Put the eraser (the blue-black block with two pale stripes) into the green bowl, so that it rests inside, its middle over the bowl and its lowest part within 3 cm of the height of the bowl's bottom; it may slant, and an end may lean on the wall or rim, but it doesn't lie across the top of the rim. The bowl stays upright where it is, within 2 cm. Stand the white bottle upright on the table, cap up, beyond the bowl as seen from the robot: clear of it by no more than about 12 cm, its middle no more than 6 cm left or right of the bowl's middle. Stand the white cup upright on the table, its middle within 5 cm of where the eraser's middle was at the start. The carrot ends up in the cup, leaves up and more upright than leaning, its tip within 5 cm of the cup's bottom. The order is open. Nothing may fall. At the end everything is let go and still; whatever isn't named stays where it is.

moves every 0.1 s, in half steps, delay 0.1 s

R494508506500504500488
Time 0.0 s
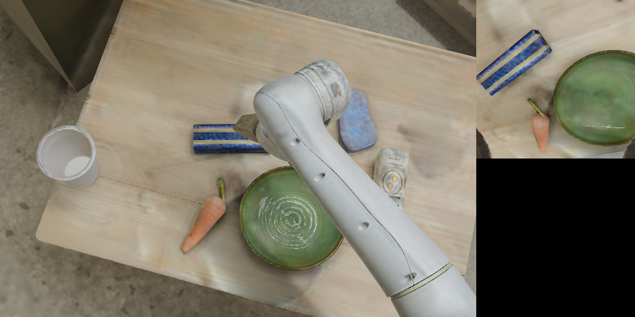C573 R516772335490599504581510442146e557688247

R488514512500506500488
R477526521498524497482e481490535
R473534528497542495487e474486546
R462540535496554493482
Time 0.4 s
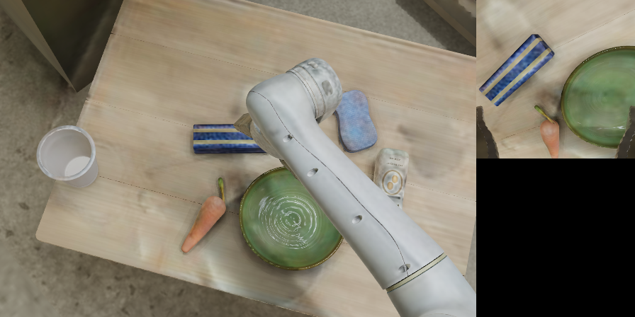C573 R514775337491599505575510434129e556688249

R456546539493564492487
R452552541492566495482
R452552541492566495487e457514575
R458546535492558495493e457508568
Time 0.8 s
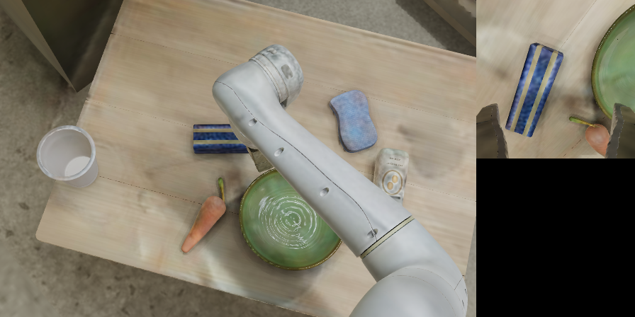C573 R505785346498600503530503405103e549691264

R461538533493546497500
R472530524496528500500
R481524514497510499500
R491512508e486494516
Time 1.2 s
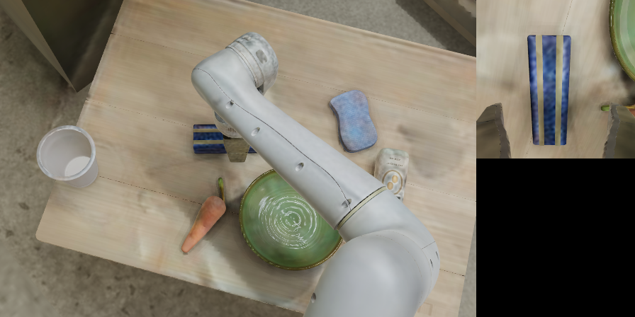C573 R499792351500600499501499400100e543694274

R495504503e491490508
hold
hold
hold
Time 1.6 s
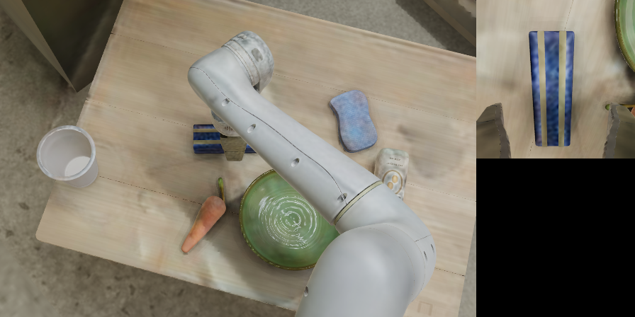C573 R498793352500600499501499400100e542693276

R500514500
R500528500
R500550500
R500562500
R501550497
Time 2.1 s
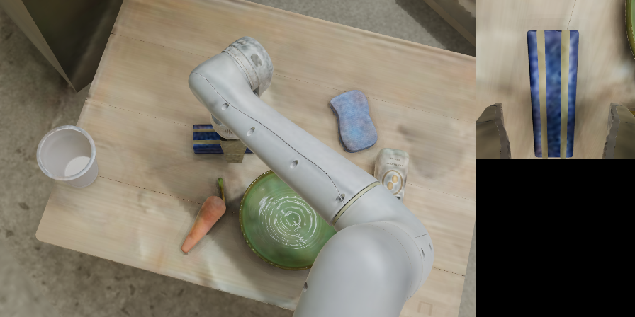C573 R498800353500600499501499400100e542696277

R501532497
R500516500500502500460
R500508500500502500460
R500502500500500500460e497492502
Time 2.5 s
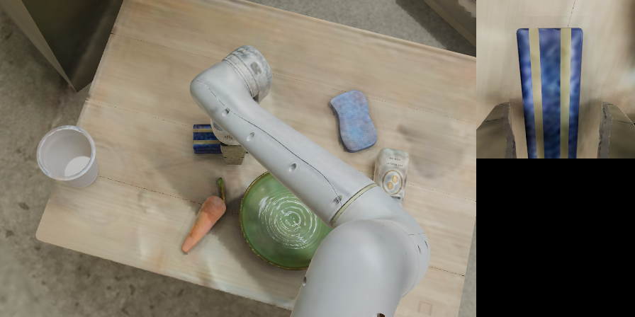C573 R498805352500600499500499400076e542699278

R500502500500500500460e497492502
R501500502500500500460
R500500500500500500460
R500500500500500500460
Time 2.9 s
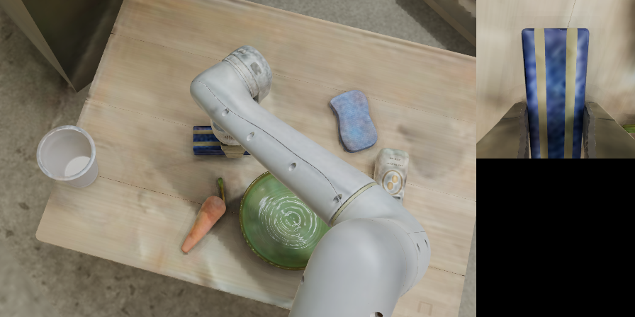C573 R498806352500600499500499400051e541699278

R500500500500500500460
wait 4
R500484500
R500470500
R511446484
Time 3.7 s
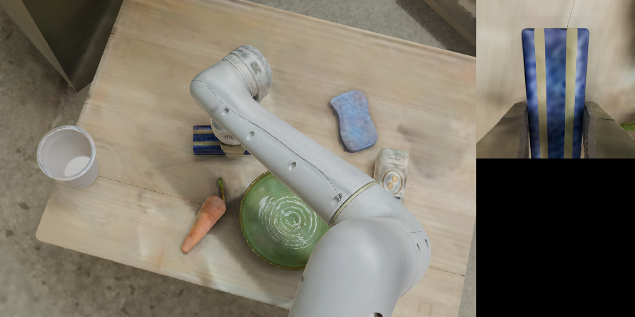C573 R498804352500600499500499400051e542697277

R524432467
R553424437
R569426413
R584432400
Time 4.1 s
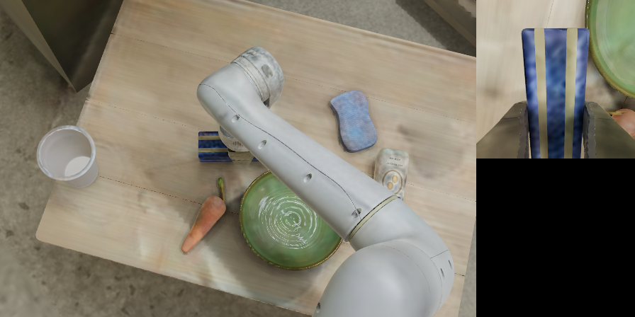C573 R503791343500600498501498400051e546688267

R585438394
R581458399e534444379
R576474405e527454387
R560508426
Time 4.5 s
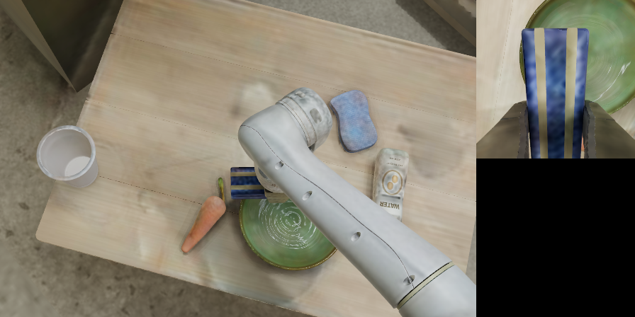C573 R518781322500600499501499400051e554678245

R545534447
R523542469
R514540484
R504524495
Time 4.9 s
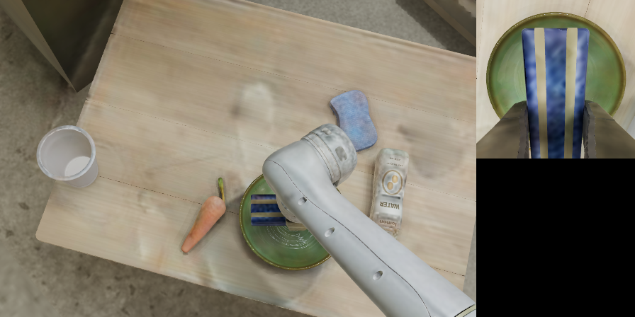C573 R525787313500600499500499400051e558677235

R503510498
hold
hold
R503516501
R503532501
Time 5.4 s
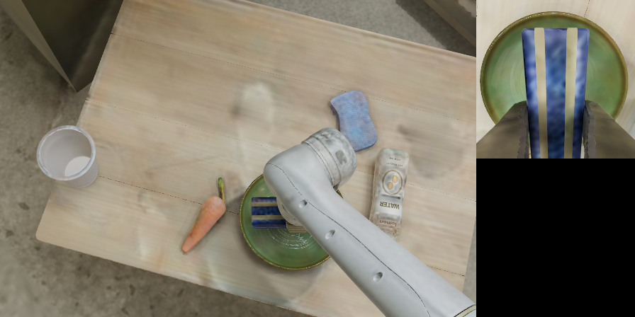C573 R526789312500600499500499400051e559679235

R502542499
R502544499
R501536497
R499528498
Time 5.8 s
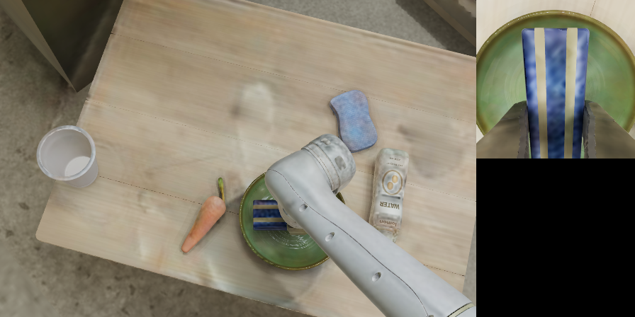C573 R527796313500600499500499400051e560682237

R500514500
R500506500
hold
hold
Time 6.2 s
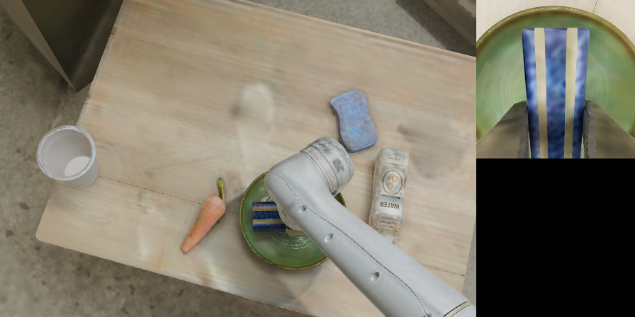C573 R526799313500600499500499400051e560684238

R500502500500500500529
R502502499500500500529
R502500499500500500524
R500498500500500500506
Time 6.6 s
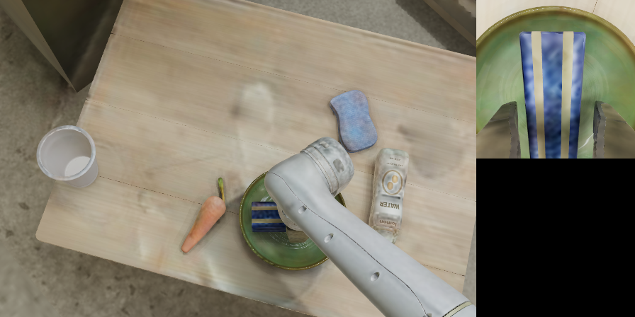C573 R526799312500600499500499400073e561684238

hold
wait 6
R500486500
R500474500
R493452504502500499508
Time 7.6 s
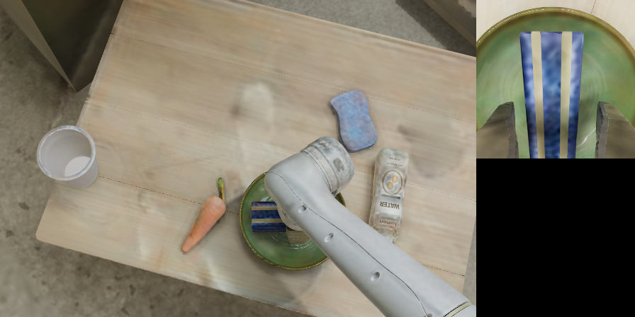C573 R526797312500600499500499400079e560683238

R487438506502500499508
R450444514500496500513
R417456522500494500510
R383468531501484502513
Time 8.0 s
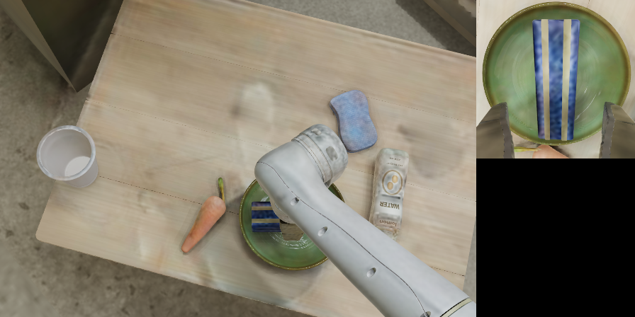C573 R520787314500600499501499400092e557678239

R372474531501478502509
R365480533500478500513
R364482534500478500510
R364484534500476500513
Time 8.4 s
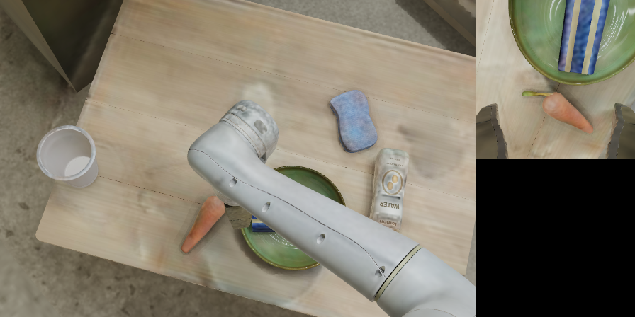C573 R496782320500600499514499401109e549676252

R365484533500478500509
R364486534501478502513
R364488534501478502510
R364488531500478500513
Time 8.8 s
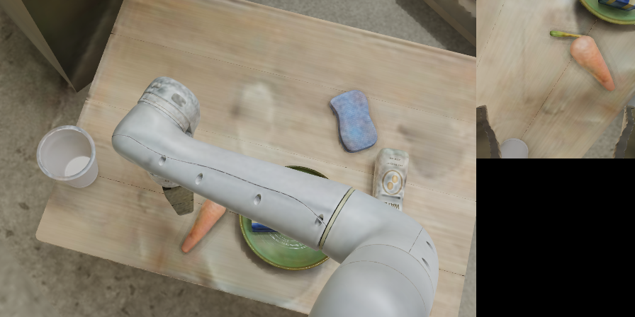C573 R473778326500600499527499404123e538677267

R362486530500478500509
R362488530500478500513e400496577
R363488529500478500510e394494572
R378488527500482500505
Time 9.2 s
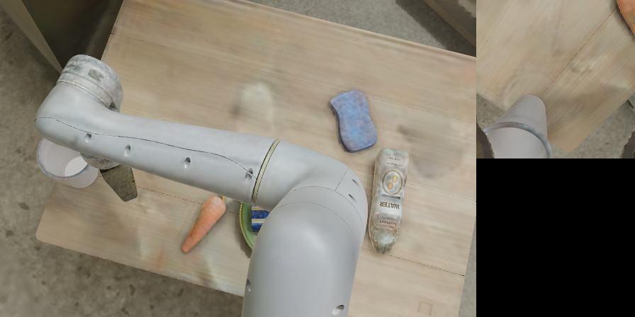C573 R443775334500600499542499409142e519678285

R391490522500488500500
R427496514
R451500509e452486517
R480502505e474484507
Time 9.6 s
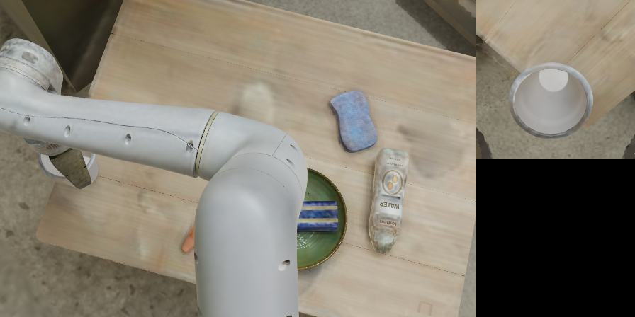C573 R425773338500600499548499412145e505679294

R492498502
hold
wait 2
R499516498
R499530498
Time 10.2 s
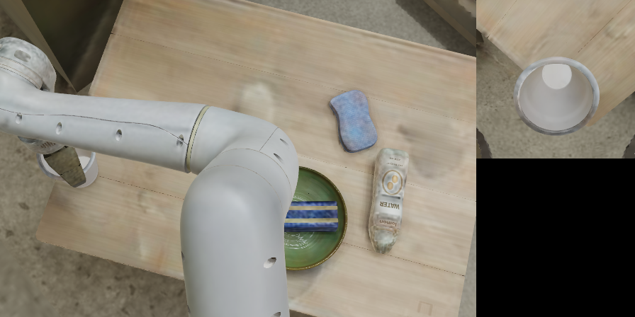C573 R423773338500600500548500412145e502678295

R503552498
R503564498
R502554496e491514512
R500536496e489506509
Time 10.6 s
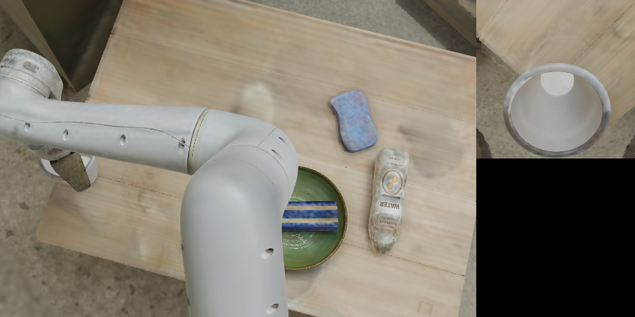C573 R424781338500600500548500412145e502681297

R499514498499500498460
R499506498498500501460
R500502500498500501460
R502502499500500500460
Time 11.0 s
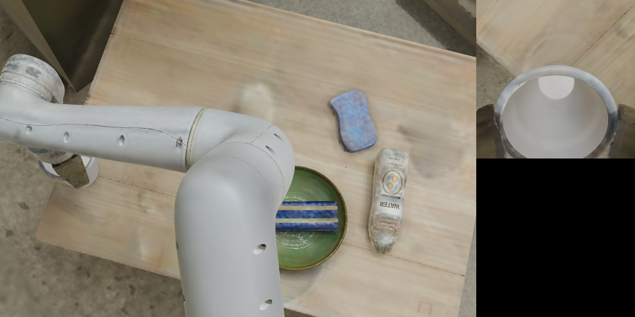C573 R423786338500600499548499412109e500682298

R502502499500500500460
R502502499500500500460
R503502501500500500460
hold
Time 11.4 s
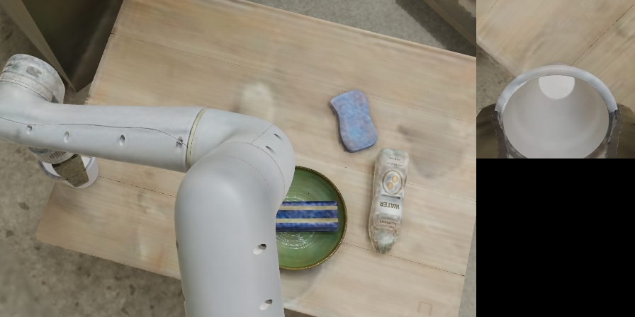C573 R423786338500600499548499412105e501681298

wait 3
R500486500
R500472500
R522456505500504500490
R545448512500508500490
R588458521501524502490
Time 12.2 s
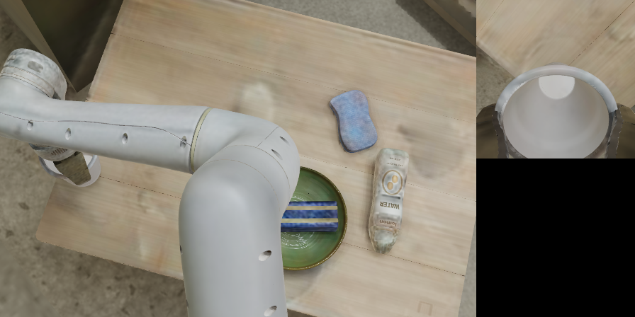C573 R427781338501600498547498412105e503679295

R615472528501538502490
R637486529502544499490e574476448
R638492531502546499490e568480449
R640496530500546500490
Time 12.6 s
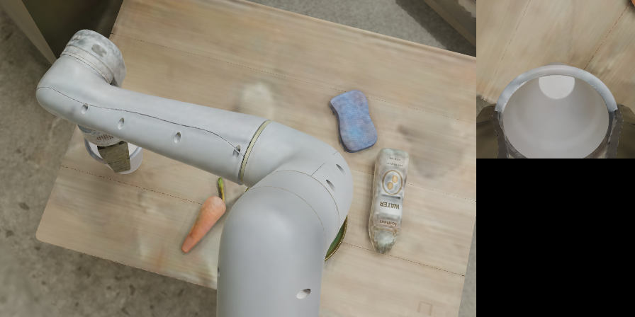C573 R450777343500600499523499403105e516675287

R638500531500546500490
R640502530500546500490
R637504529500546500490
R625502525500540500490
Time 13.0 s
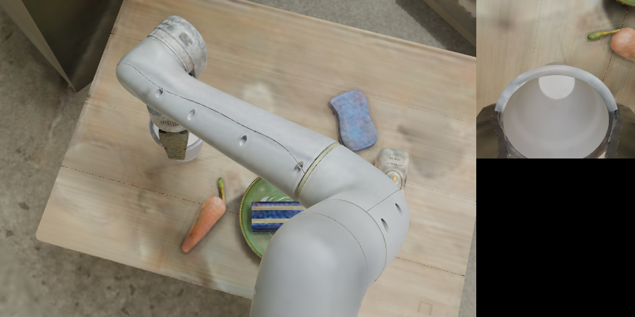C573 R478777349500600499490499400105e528675278

R611502521501530502490
R578500516501516502490
R550500509500508500490
R519498505
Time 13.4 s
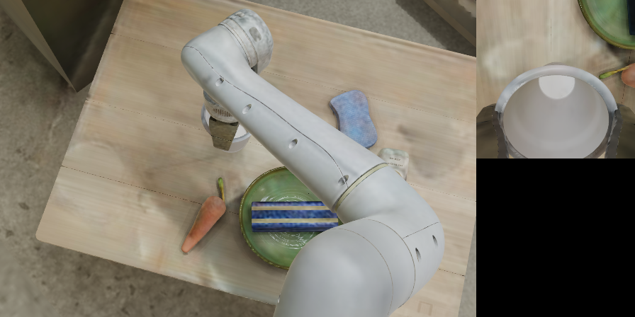C573 R497778353500600499473499404105e535676274

R505498501
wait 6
R498508501
R498518501
R500528500
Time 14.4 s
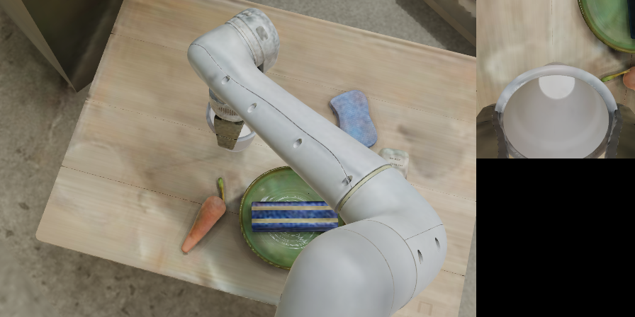C573 R499779354499600499472499404105e536677274

R500532500
R498528501
R497522499
R497512499
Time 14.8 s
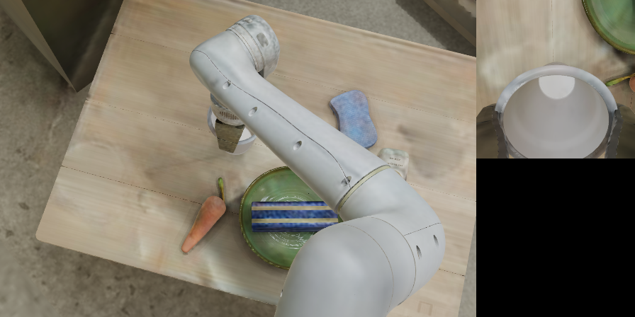C573 R499784354499600499472499404105e536679275

R498506501
hold
hold
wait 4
R500500500501500502530
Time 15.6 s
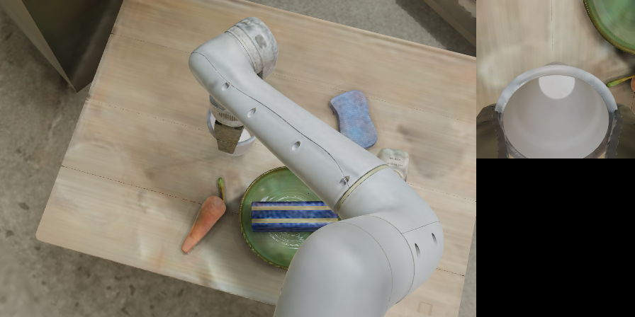C573 R499785354500600499472499404105e536680275

R500500500501500502530
R501500497498500501525
R499500498498500501506
hold
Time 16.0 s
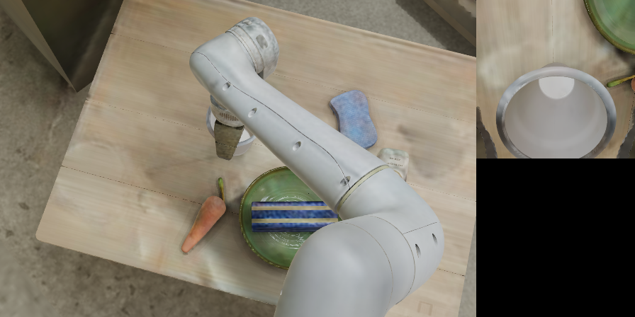C573 R499785354499600499472499404134e536680275

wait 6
R500486500
R500472500
R502442499503496501486
R500420496503490501486
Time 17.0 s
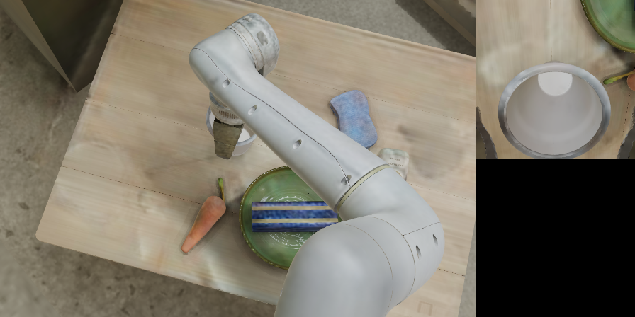C573 R498781353498600499473498404131e536678274

R497426476503474505479
R491444459502458508485
R489476432502446511478
R484496416501438513484
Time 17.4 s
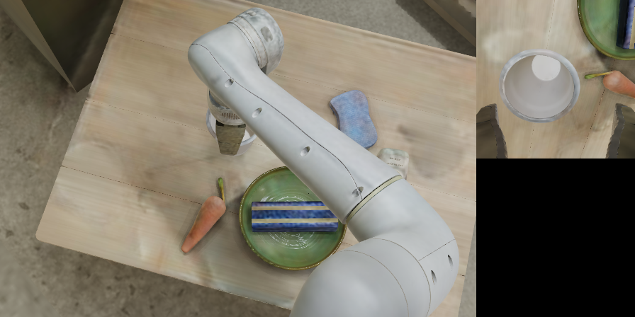C573 R496769347494600499498499400104e538672267

R486518408497434514478
R484530409495430515485
R482550417492430514478
R485562425491432512485
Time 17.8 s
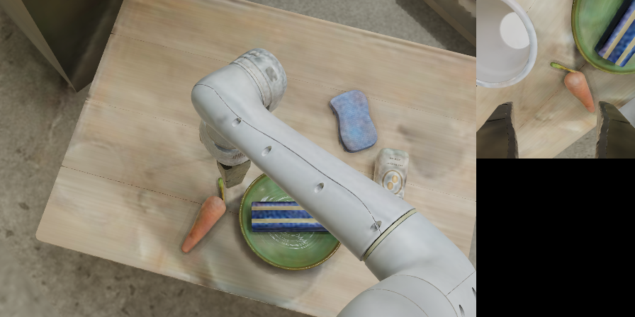C573 R492772331486599493543499410080e544672258

R489570443492442510492
R494574459492452507500
R496560479495472503500
R498544492496488500500
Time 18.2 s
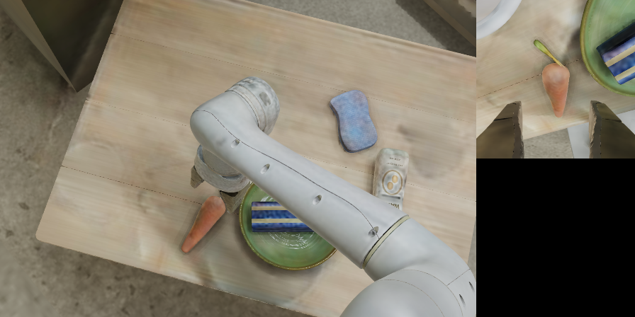C573 R490785319484597481578500438065e547680260

R501522497
R502510499
hold
hold
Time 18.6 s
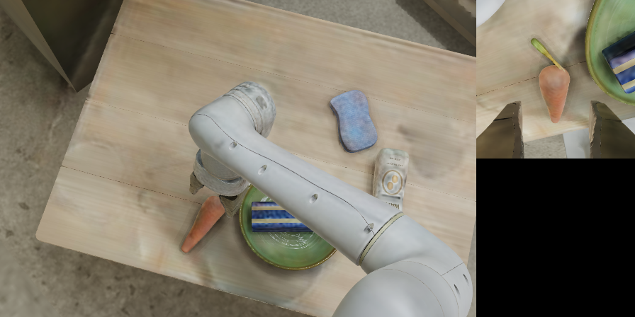C573 R489791318485596478581500442065e547684263

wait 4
R500516500
R500532500
R499554498
R499568498500502500500
R498554497
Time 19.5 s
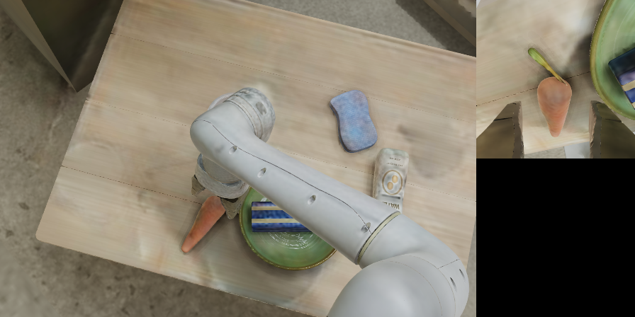C573 R489799319485597479581500442065e547687265

R500534496
R503518498499500498460
R503506498499500498460
R500500500500500500460
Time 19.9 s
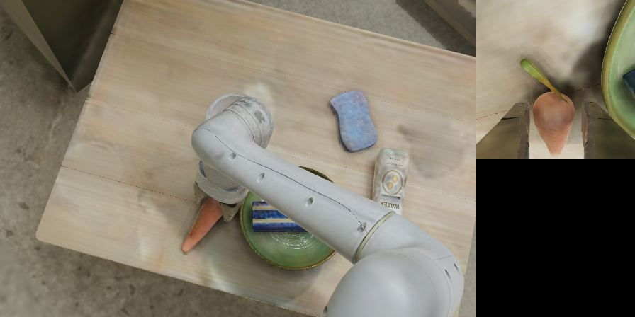C573 R489805318485597479581500441045e548691268

R500500500500500500461
R500500500500500500461
R500500500500500500462
hold
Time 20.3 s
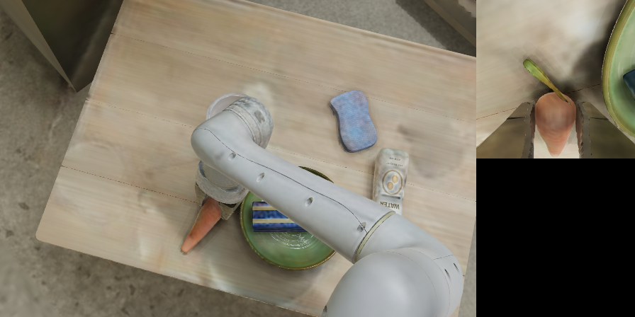C573 R489805318485597479581499441039e547690268

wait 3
R500484500
R500470500
R500432504509494495490
R504404507517486490490
R505392516531472481490
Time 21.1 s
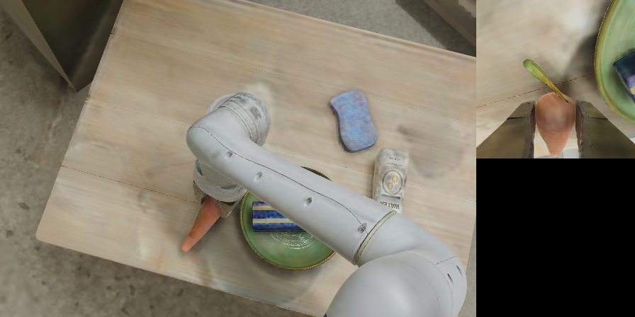C573 R489797318489598482583499444038e546685265

R508394521540462478490
R507394526544460480490
R510396531548460483490
R511400538548460487490
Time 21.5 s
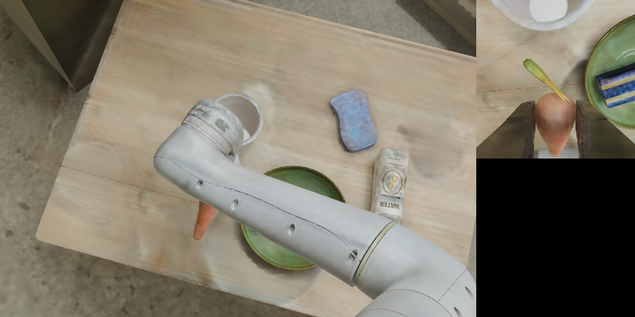C573 R490776323504599510595499469038e542667252

R514404543548460490490
R519410550550462493490
R519414554550462498490
R523422561548462501490e524498417
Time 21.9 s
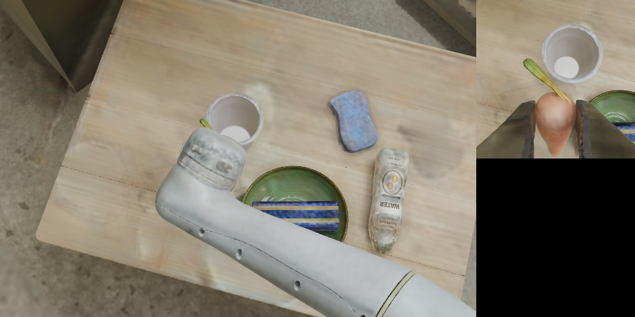C573 R491757334500589546600500500038e542656235

R526428566547464504490e533516431
R527442568544466511490
R527450568542468512490
R529488559531478512490
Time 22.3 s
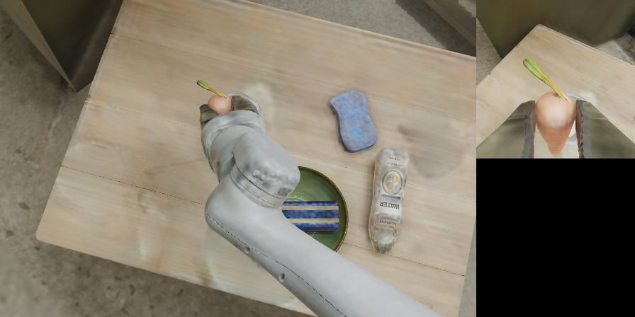C573 R493742349479567571595499530038e548659224

R524520551520484509490
R513536529510492505490
R505540511
R499524503
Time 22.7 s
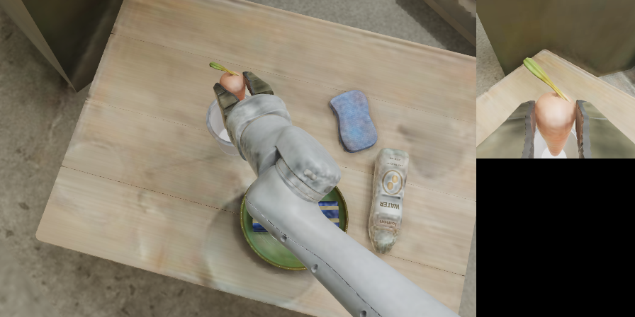C573 R498745357469556577592498539038e555668225

R497506499
hold
hold
R497514499
R497530499
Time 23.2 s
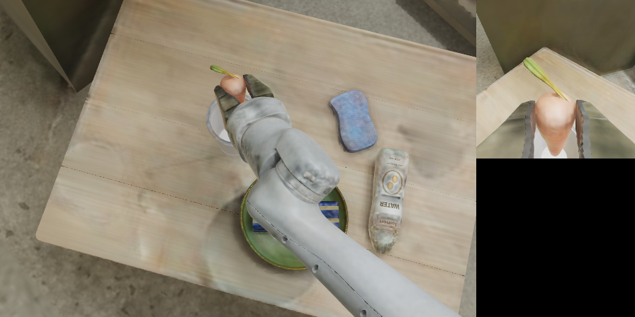C573 R498748358469556577592499539038e556671227

R497570499499498503490
R497598499
R496604498
R496592498
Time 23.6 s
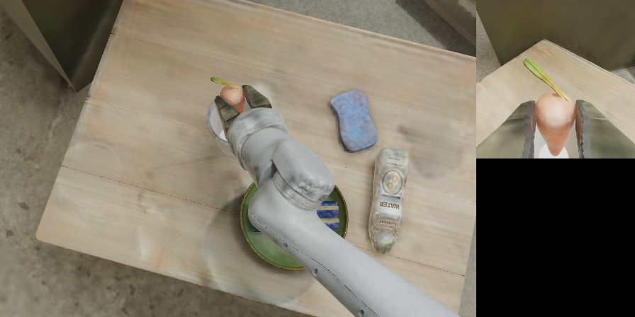C573 R497762358468555577592499540038e561682230

R498570497498498501490
R501554497
R503534501
R498524501
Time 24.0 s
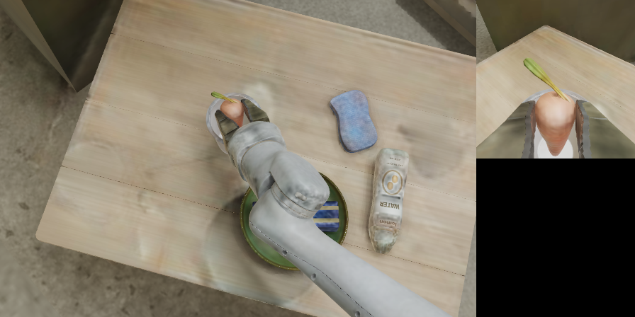C573 R497775357467556576591499541038e565693234

R501512502
R500504500
hold
hold
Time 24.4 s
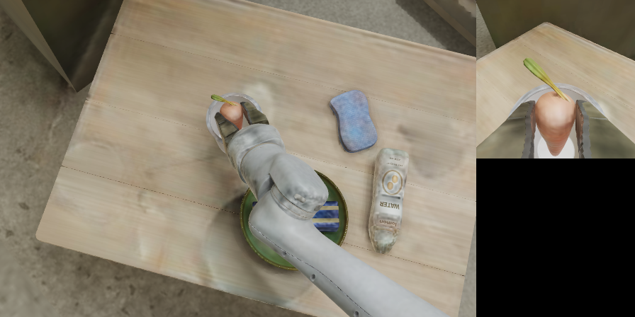C573 R497777357466556576591499541038e565695234

R501500502500500500515
R501500502500500500515
R501500502500500500512
hold
hold
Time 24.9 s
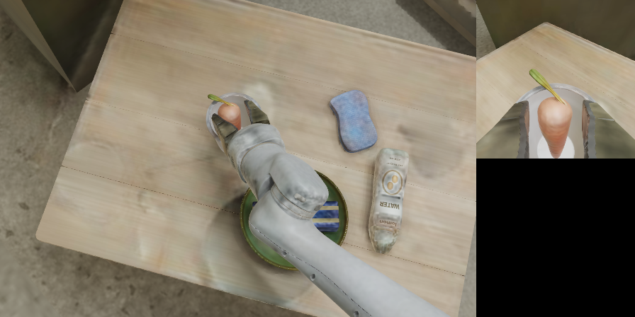C573 R497777357466556576591499541051e565695234

hold
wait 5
R501488495
R504474491
R515454479500502500506
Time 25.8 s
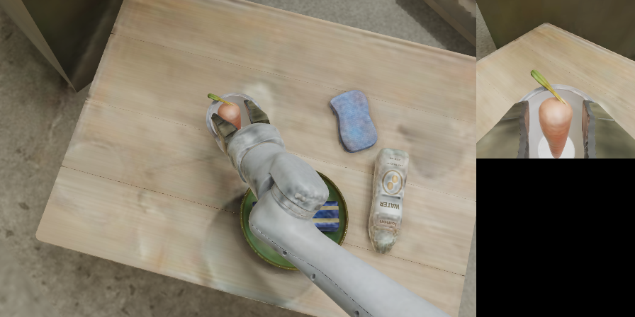C573 R497776357466556576591500541051e565693233

R527440472500502500506
R559454459495510496509
R589478450491520494507
R612504441487526494509
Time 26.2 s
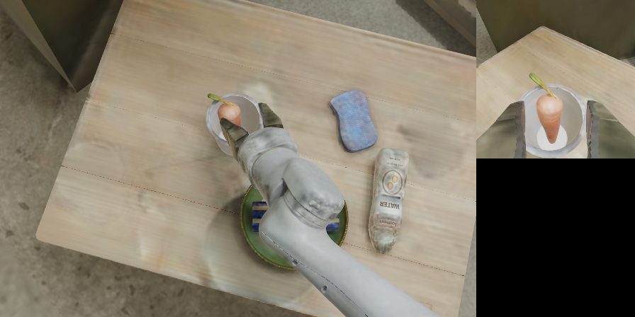C573 R504767351470558576593500537061e563682225

R621520438484530493506
R625530440482532494508
R623536441481532495506
R623540441480532498509
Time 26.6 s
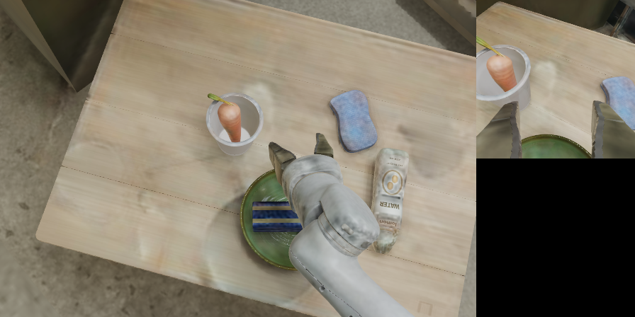C573 R525770340486567573598500519070e562676213

R620540443483532499507
R622542442483532499509e506506468
R620544443481532500506
R609540448484526500500
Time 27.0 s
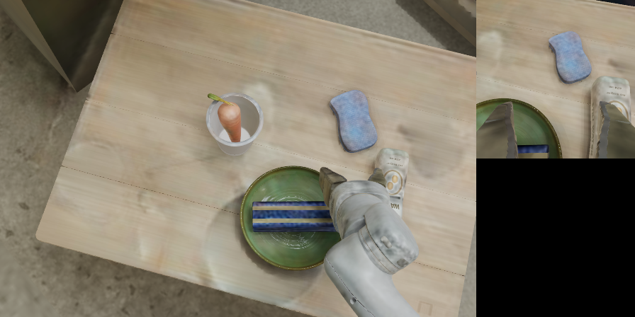C573 R552780328505577563600499494082e562675206

R594536454489520502500
R566526467494512501500
R542518477496506500500
R519508489
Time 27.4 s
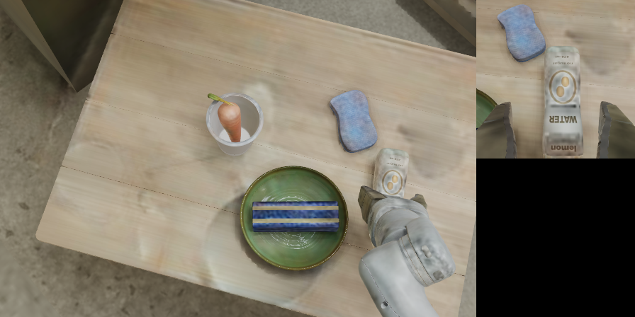C573 R569785320511582557598499482084e564676203

R508504493
R502504496
R501504497
R501502497
R501502497
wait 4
R500512500
R500522500
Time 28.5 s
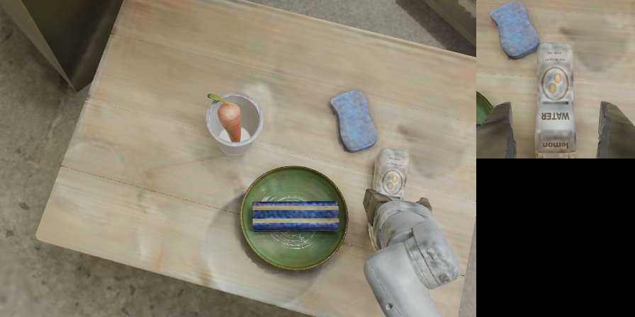C573 R570786319512582556598499481084e564677202

R499546498
R499564498
R497564499
R496554500
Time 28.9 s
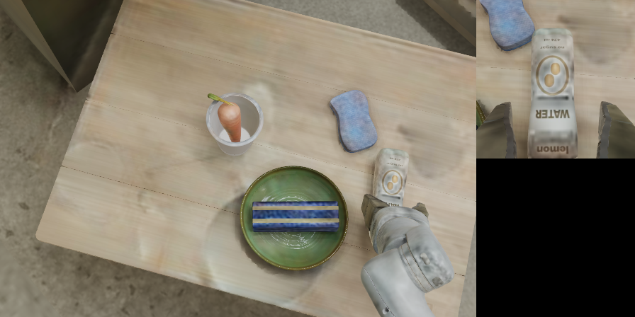C573 R571794319512582556598498481084e567682204

R498536501
R498524501
R500510504501498502460
R498504504501498502460
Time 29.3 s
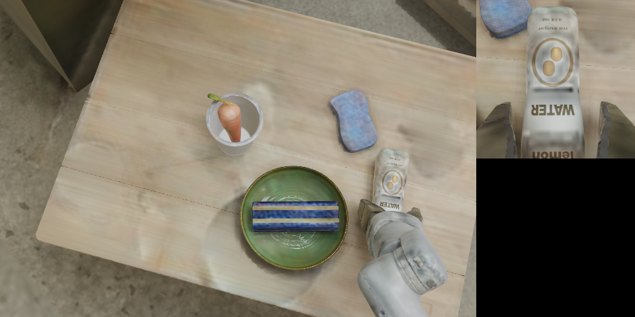C573 R571802318511582556598499482077e569688205

R499500503500500500460
R499500503500500500460
R499500503500500500460
R497500502500500500460
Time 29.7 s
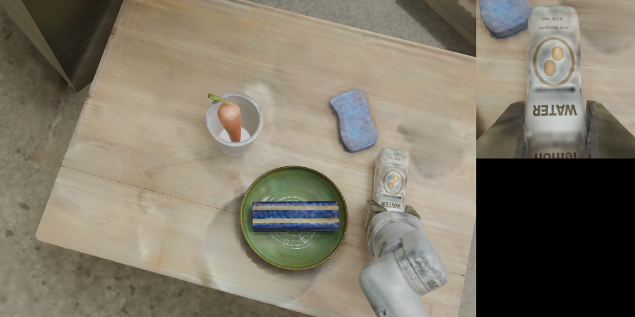C573 R571803318511582556598499482058e569688205

hold
hold
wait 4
R500484500
R500470500
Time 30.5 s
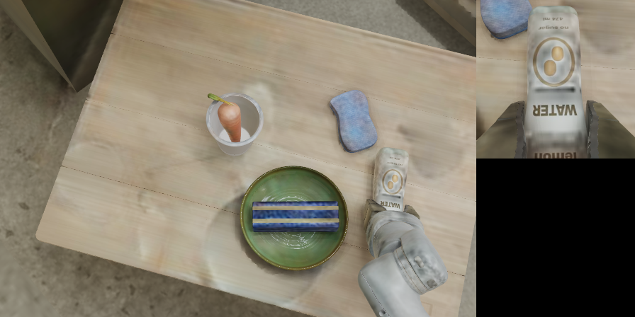C573 R570803318511582556598500482058e569687206

R499442505489514502490
R495424510477530505490
R483420529470542509490
R478434532464552515490
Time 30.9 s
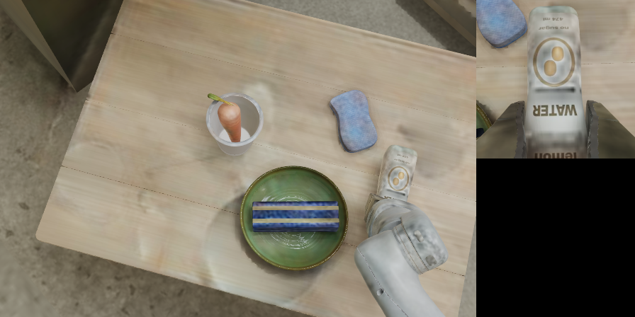C573 R570793318516589543594500465058e565679211

R469444538464554522490
R467450539466556525490
R466456540470556528490
R464462541473556533490
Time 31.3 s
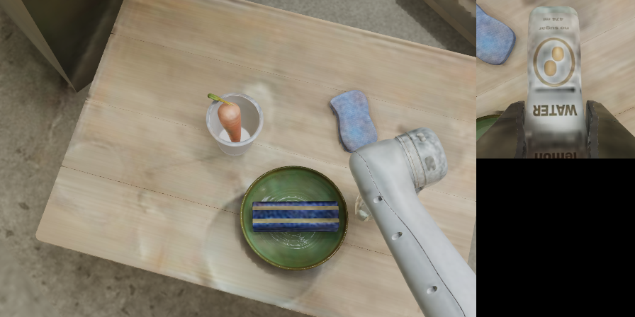C573 R564781323511599510571500429058e560676230

R464468541475556536490
R464470541479556539490
R462474542486556542490
R465476542488558542490
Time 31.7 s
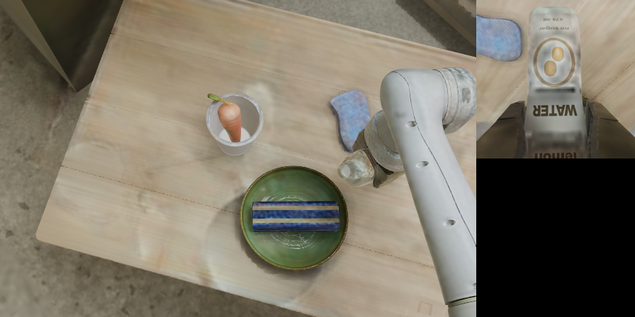C573 R556774331483598494535500406058e559683244

R466478540492558545490e504524521
R464478541498558546490e508518502
R473478540502558541490
R470482539507558542490
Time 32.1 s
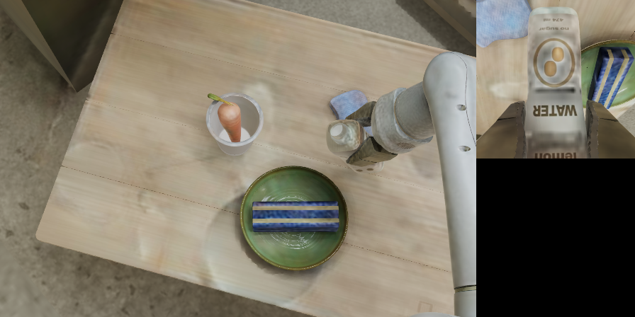C573 R547769340451587504492500400058e561689247

R469486538514560543490
R470494535517560543490
R476514526518552538490
R480534521519546531490
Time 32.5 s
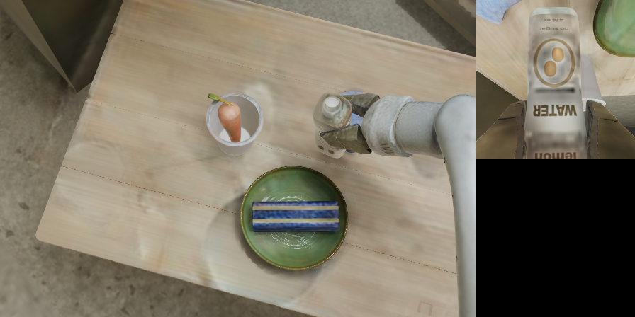C573 R539767350436567537451501413058e567697235

R489538509511528519490
R498536497505512509490
R503518501
R503506498
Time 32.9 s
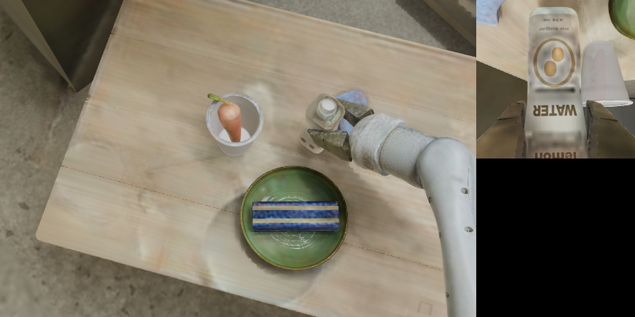C573 R536774352436556553436500423058e571704227

R504498500
R504498500
R506498499
R504498500
hold
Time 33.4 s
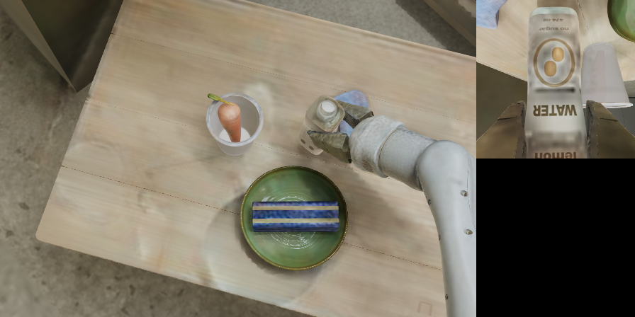C573 R537775352437556554436500423058e571705227

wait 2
R503510501
R503520501
R500530500497500499490
R500534500
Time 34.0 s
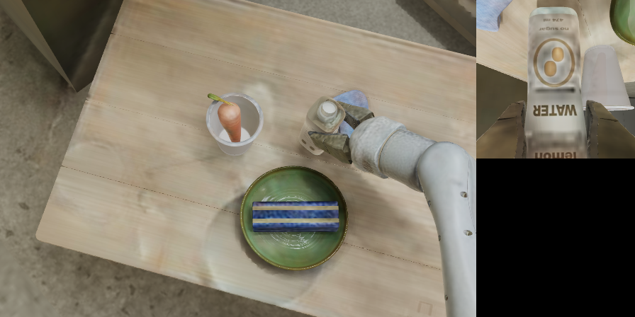C573 R537777352437556554436501424058e571706227

R498528501
R498524501
R498514501
R497508499
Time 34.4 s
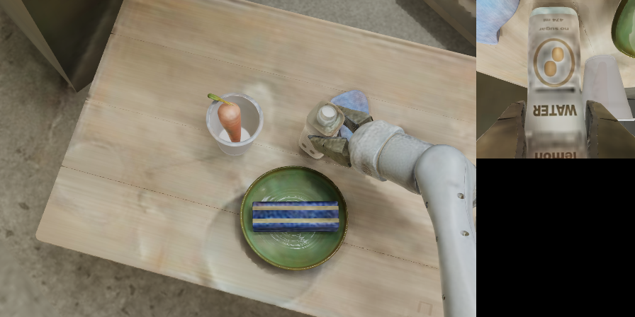C573 R537781352437556553435500424058e571708228

R498504501
R498504501
R497504499
R497504499
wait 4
R500500500500498500540
R500500500500498500540
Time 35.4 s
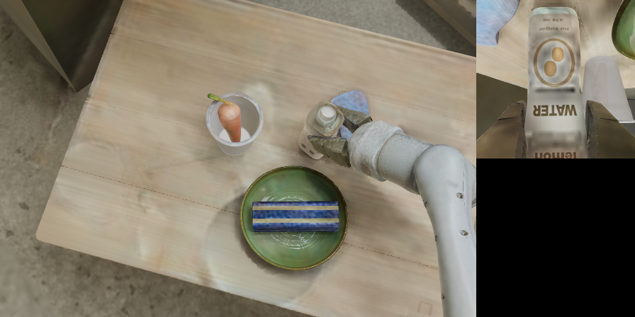C573 R537782352437556553436500423061e571709228

R500500500500500500540
R500500500500500500520
R500500500500500500506
hold
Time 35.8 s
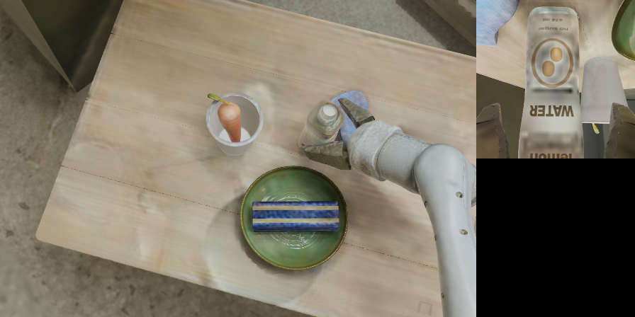C573 R537782352437556553436500423103e571709228

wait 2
R509494492
R517488485
R540472469
R556460457
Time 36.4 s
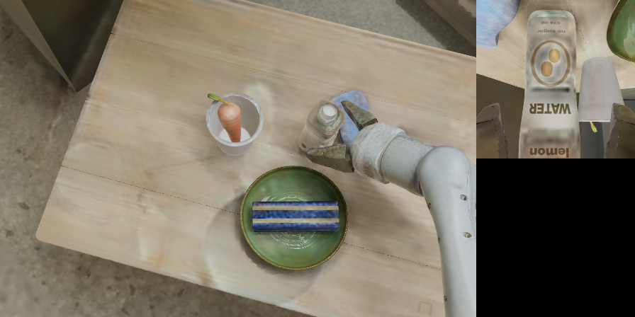C573 R538781350436557552436500423104e571708227

R569448451
R569444448
R557440458
R542438470
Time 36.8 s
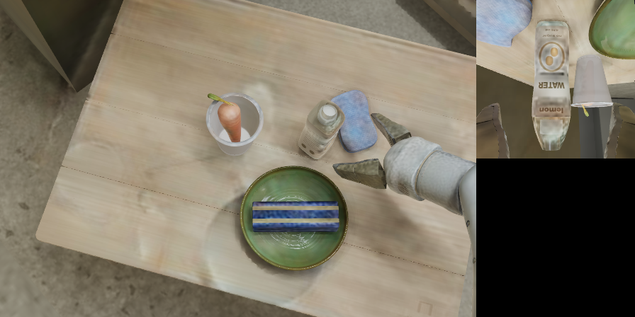C573 R551771340436557552437500423104e572703218

R523450484
R512462493
R503480498
R502490499
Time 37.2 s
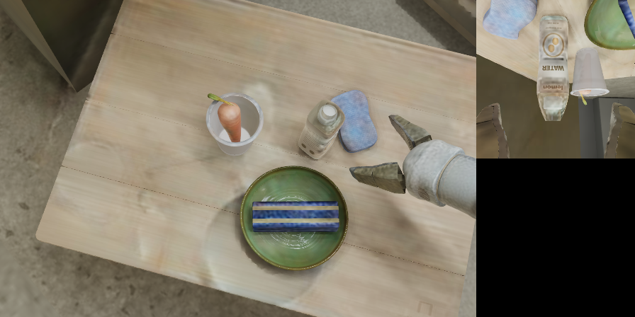C573 R555763336437557553436500423104e572699214

R500496500
R500496500
hold
hold
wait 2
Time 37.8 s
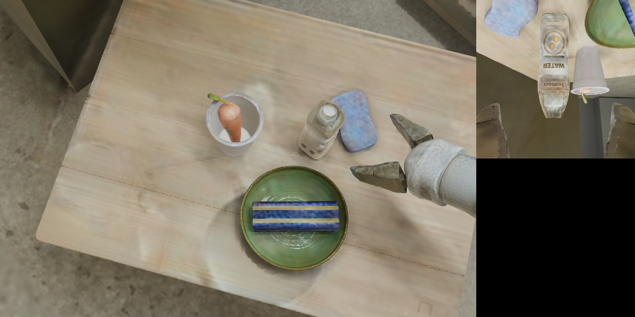C573 R555762336437557553436500423104e571699214

hold
hold
hold
hold
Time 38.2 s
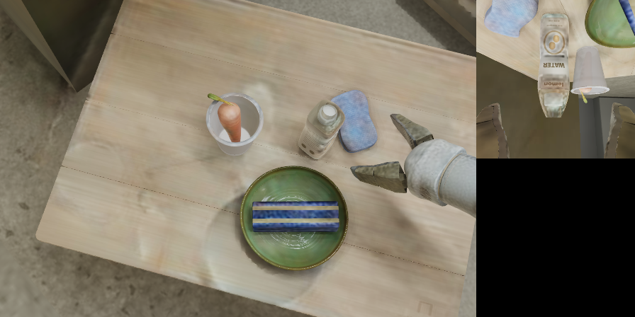C573 R555762336437557553436500423104e571699214

hold
hold
hold
hold
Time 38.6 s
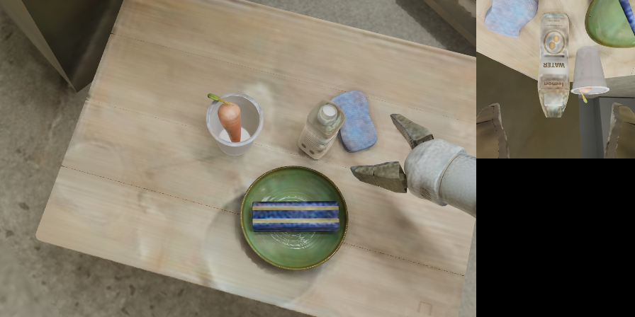C573 R555762336437557553436500423104e571699214

hold
hold
hold
hold
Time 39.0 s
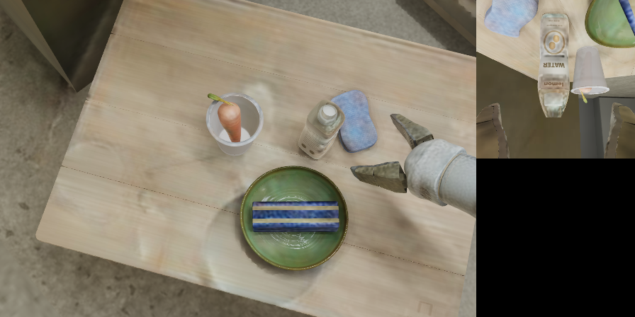C573 R555762336437557553436500423104e571699214

done
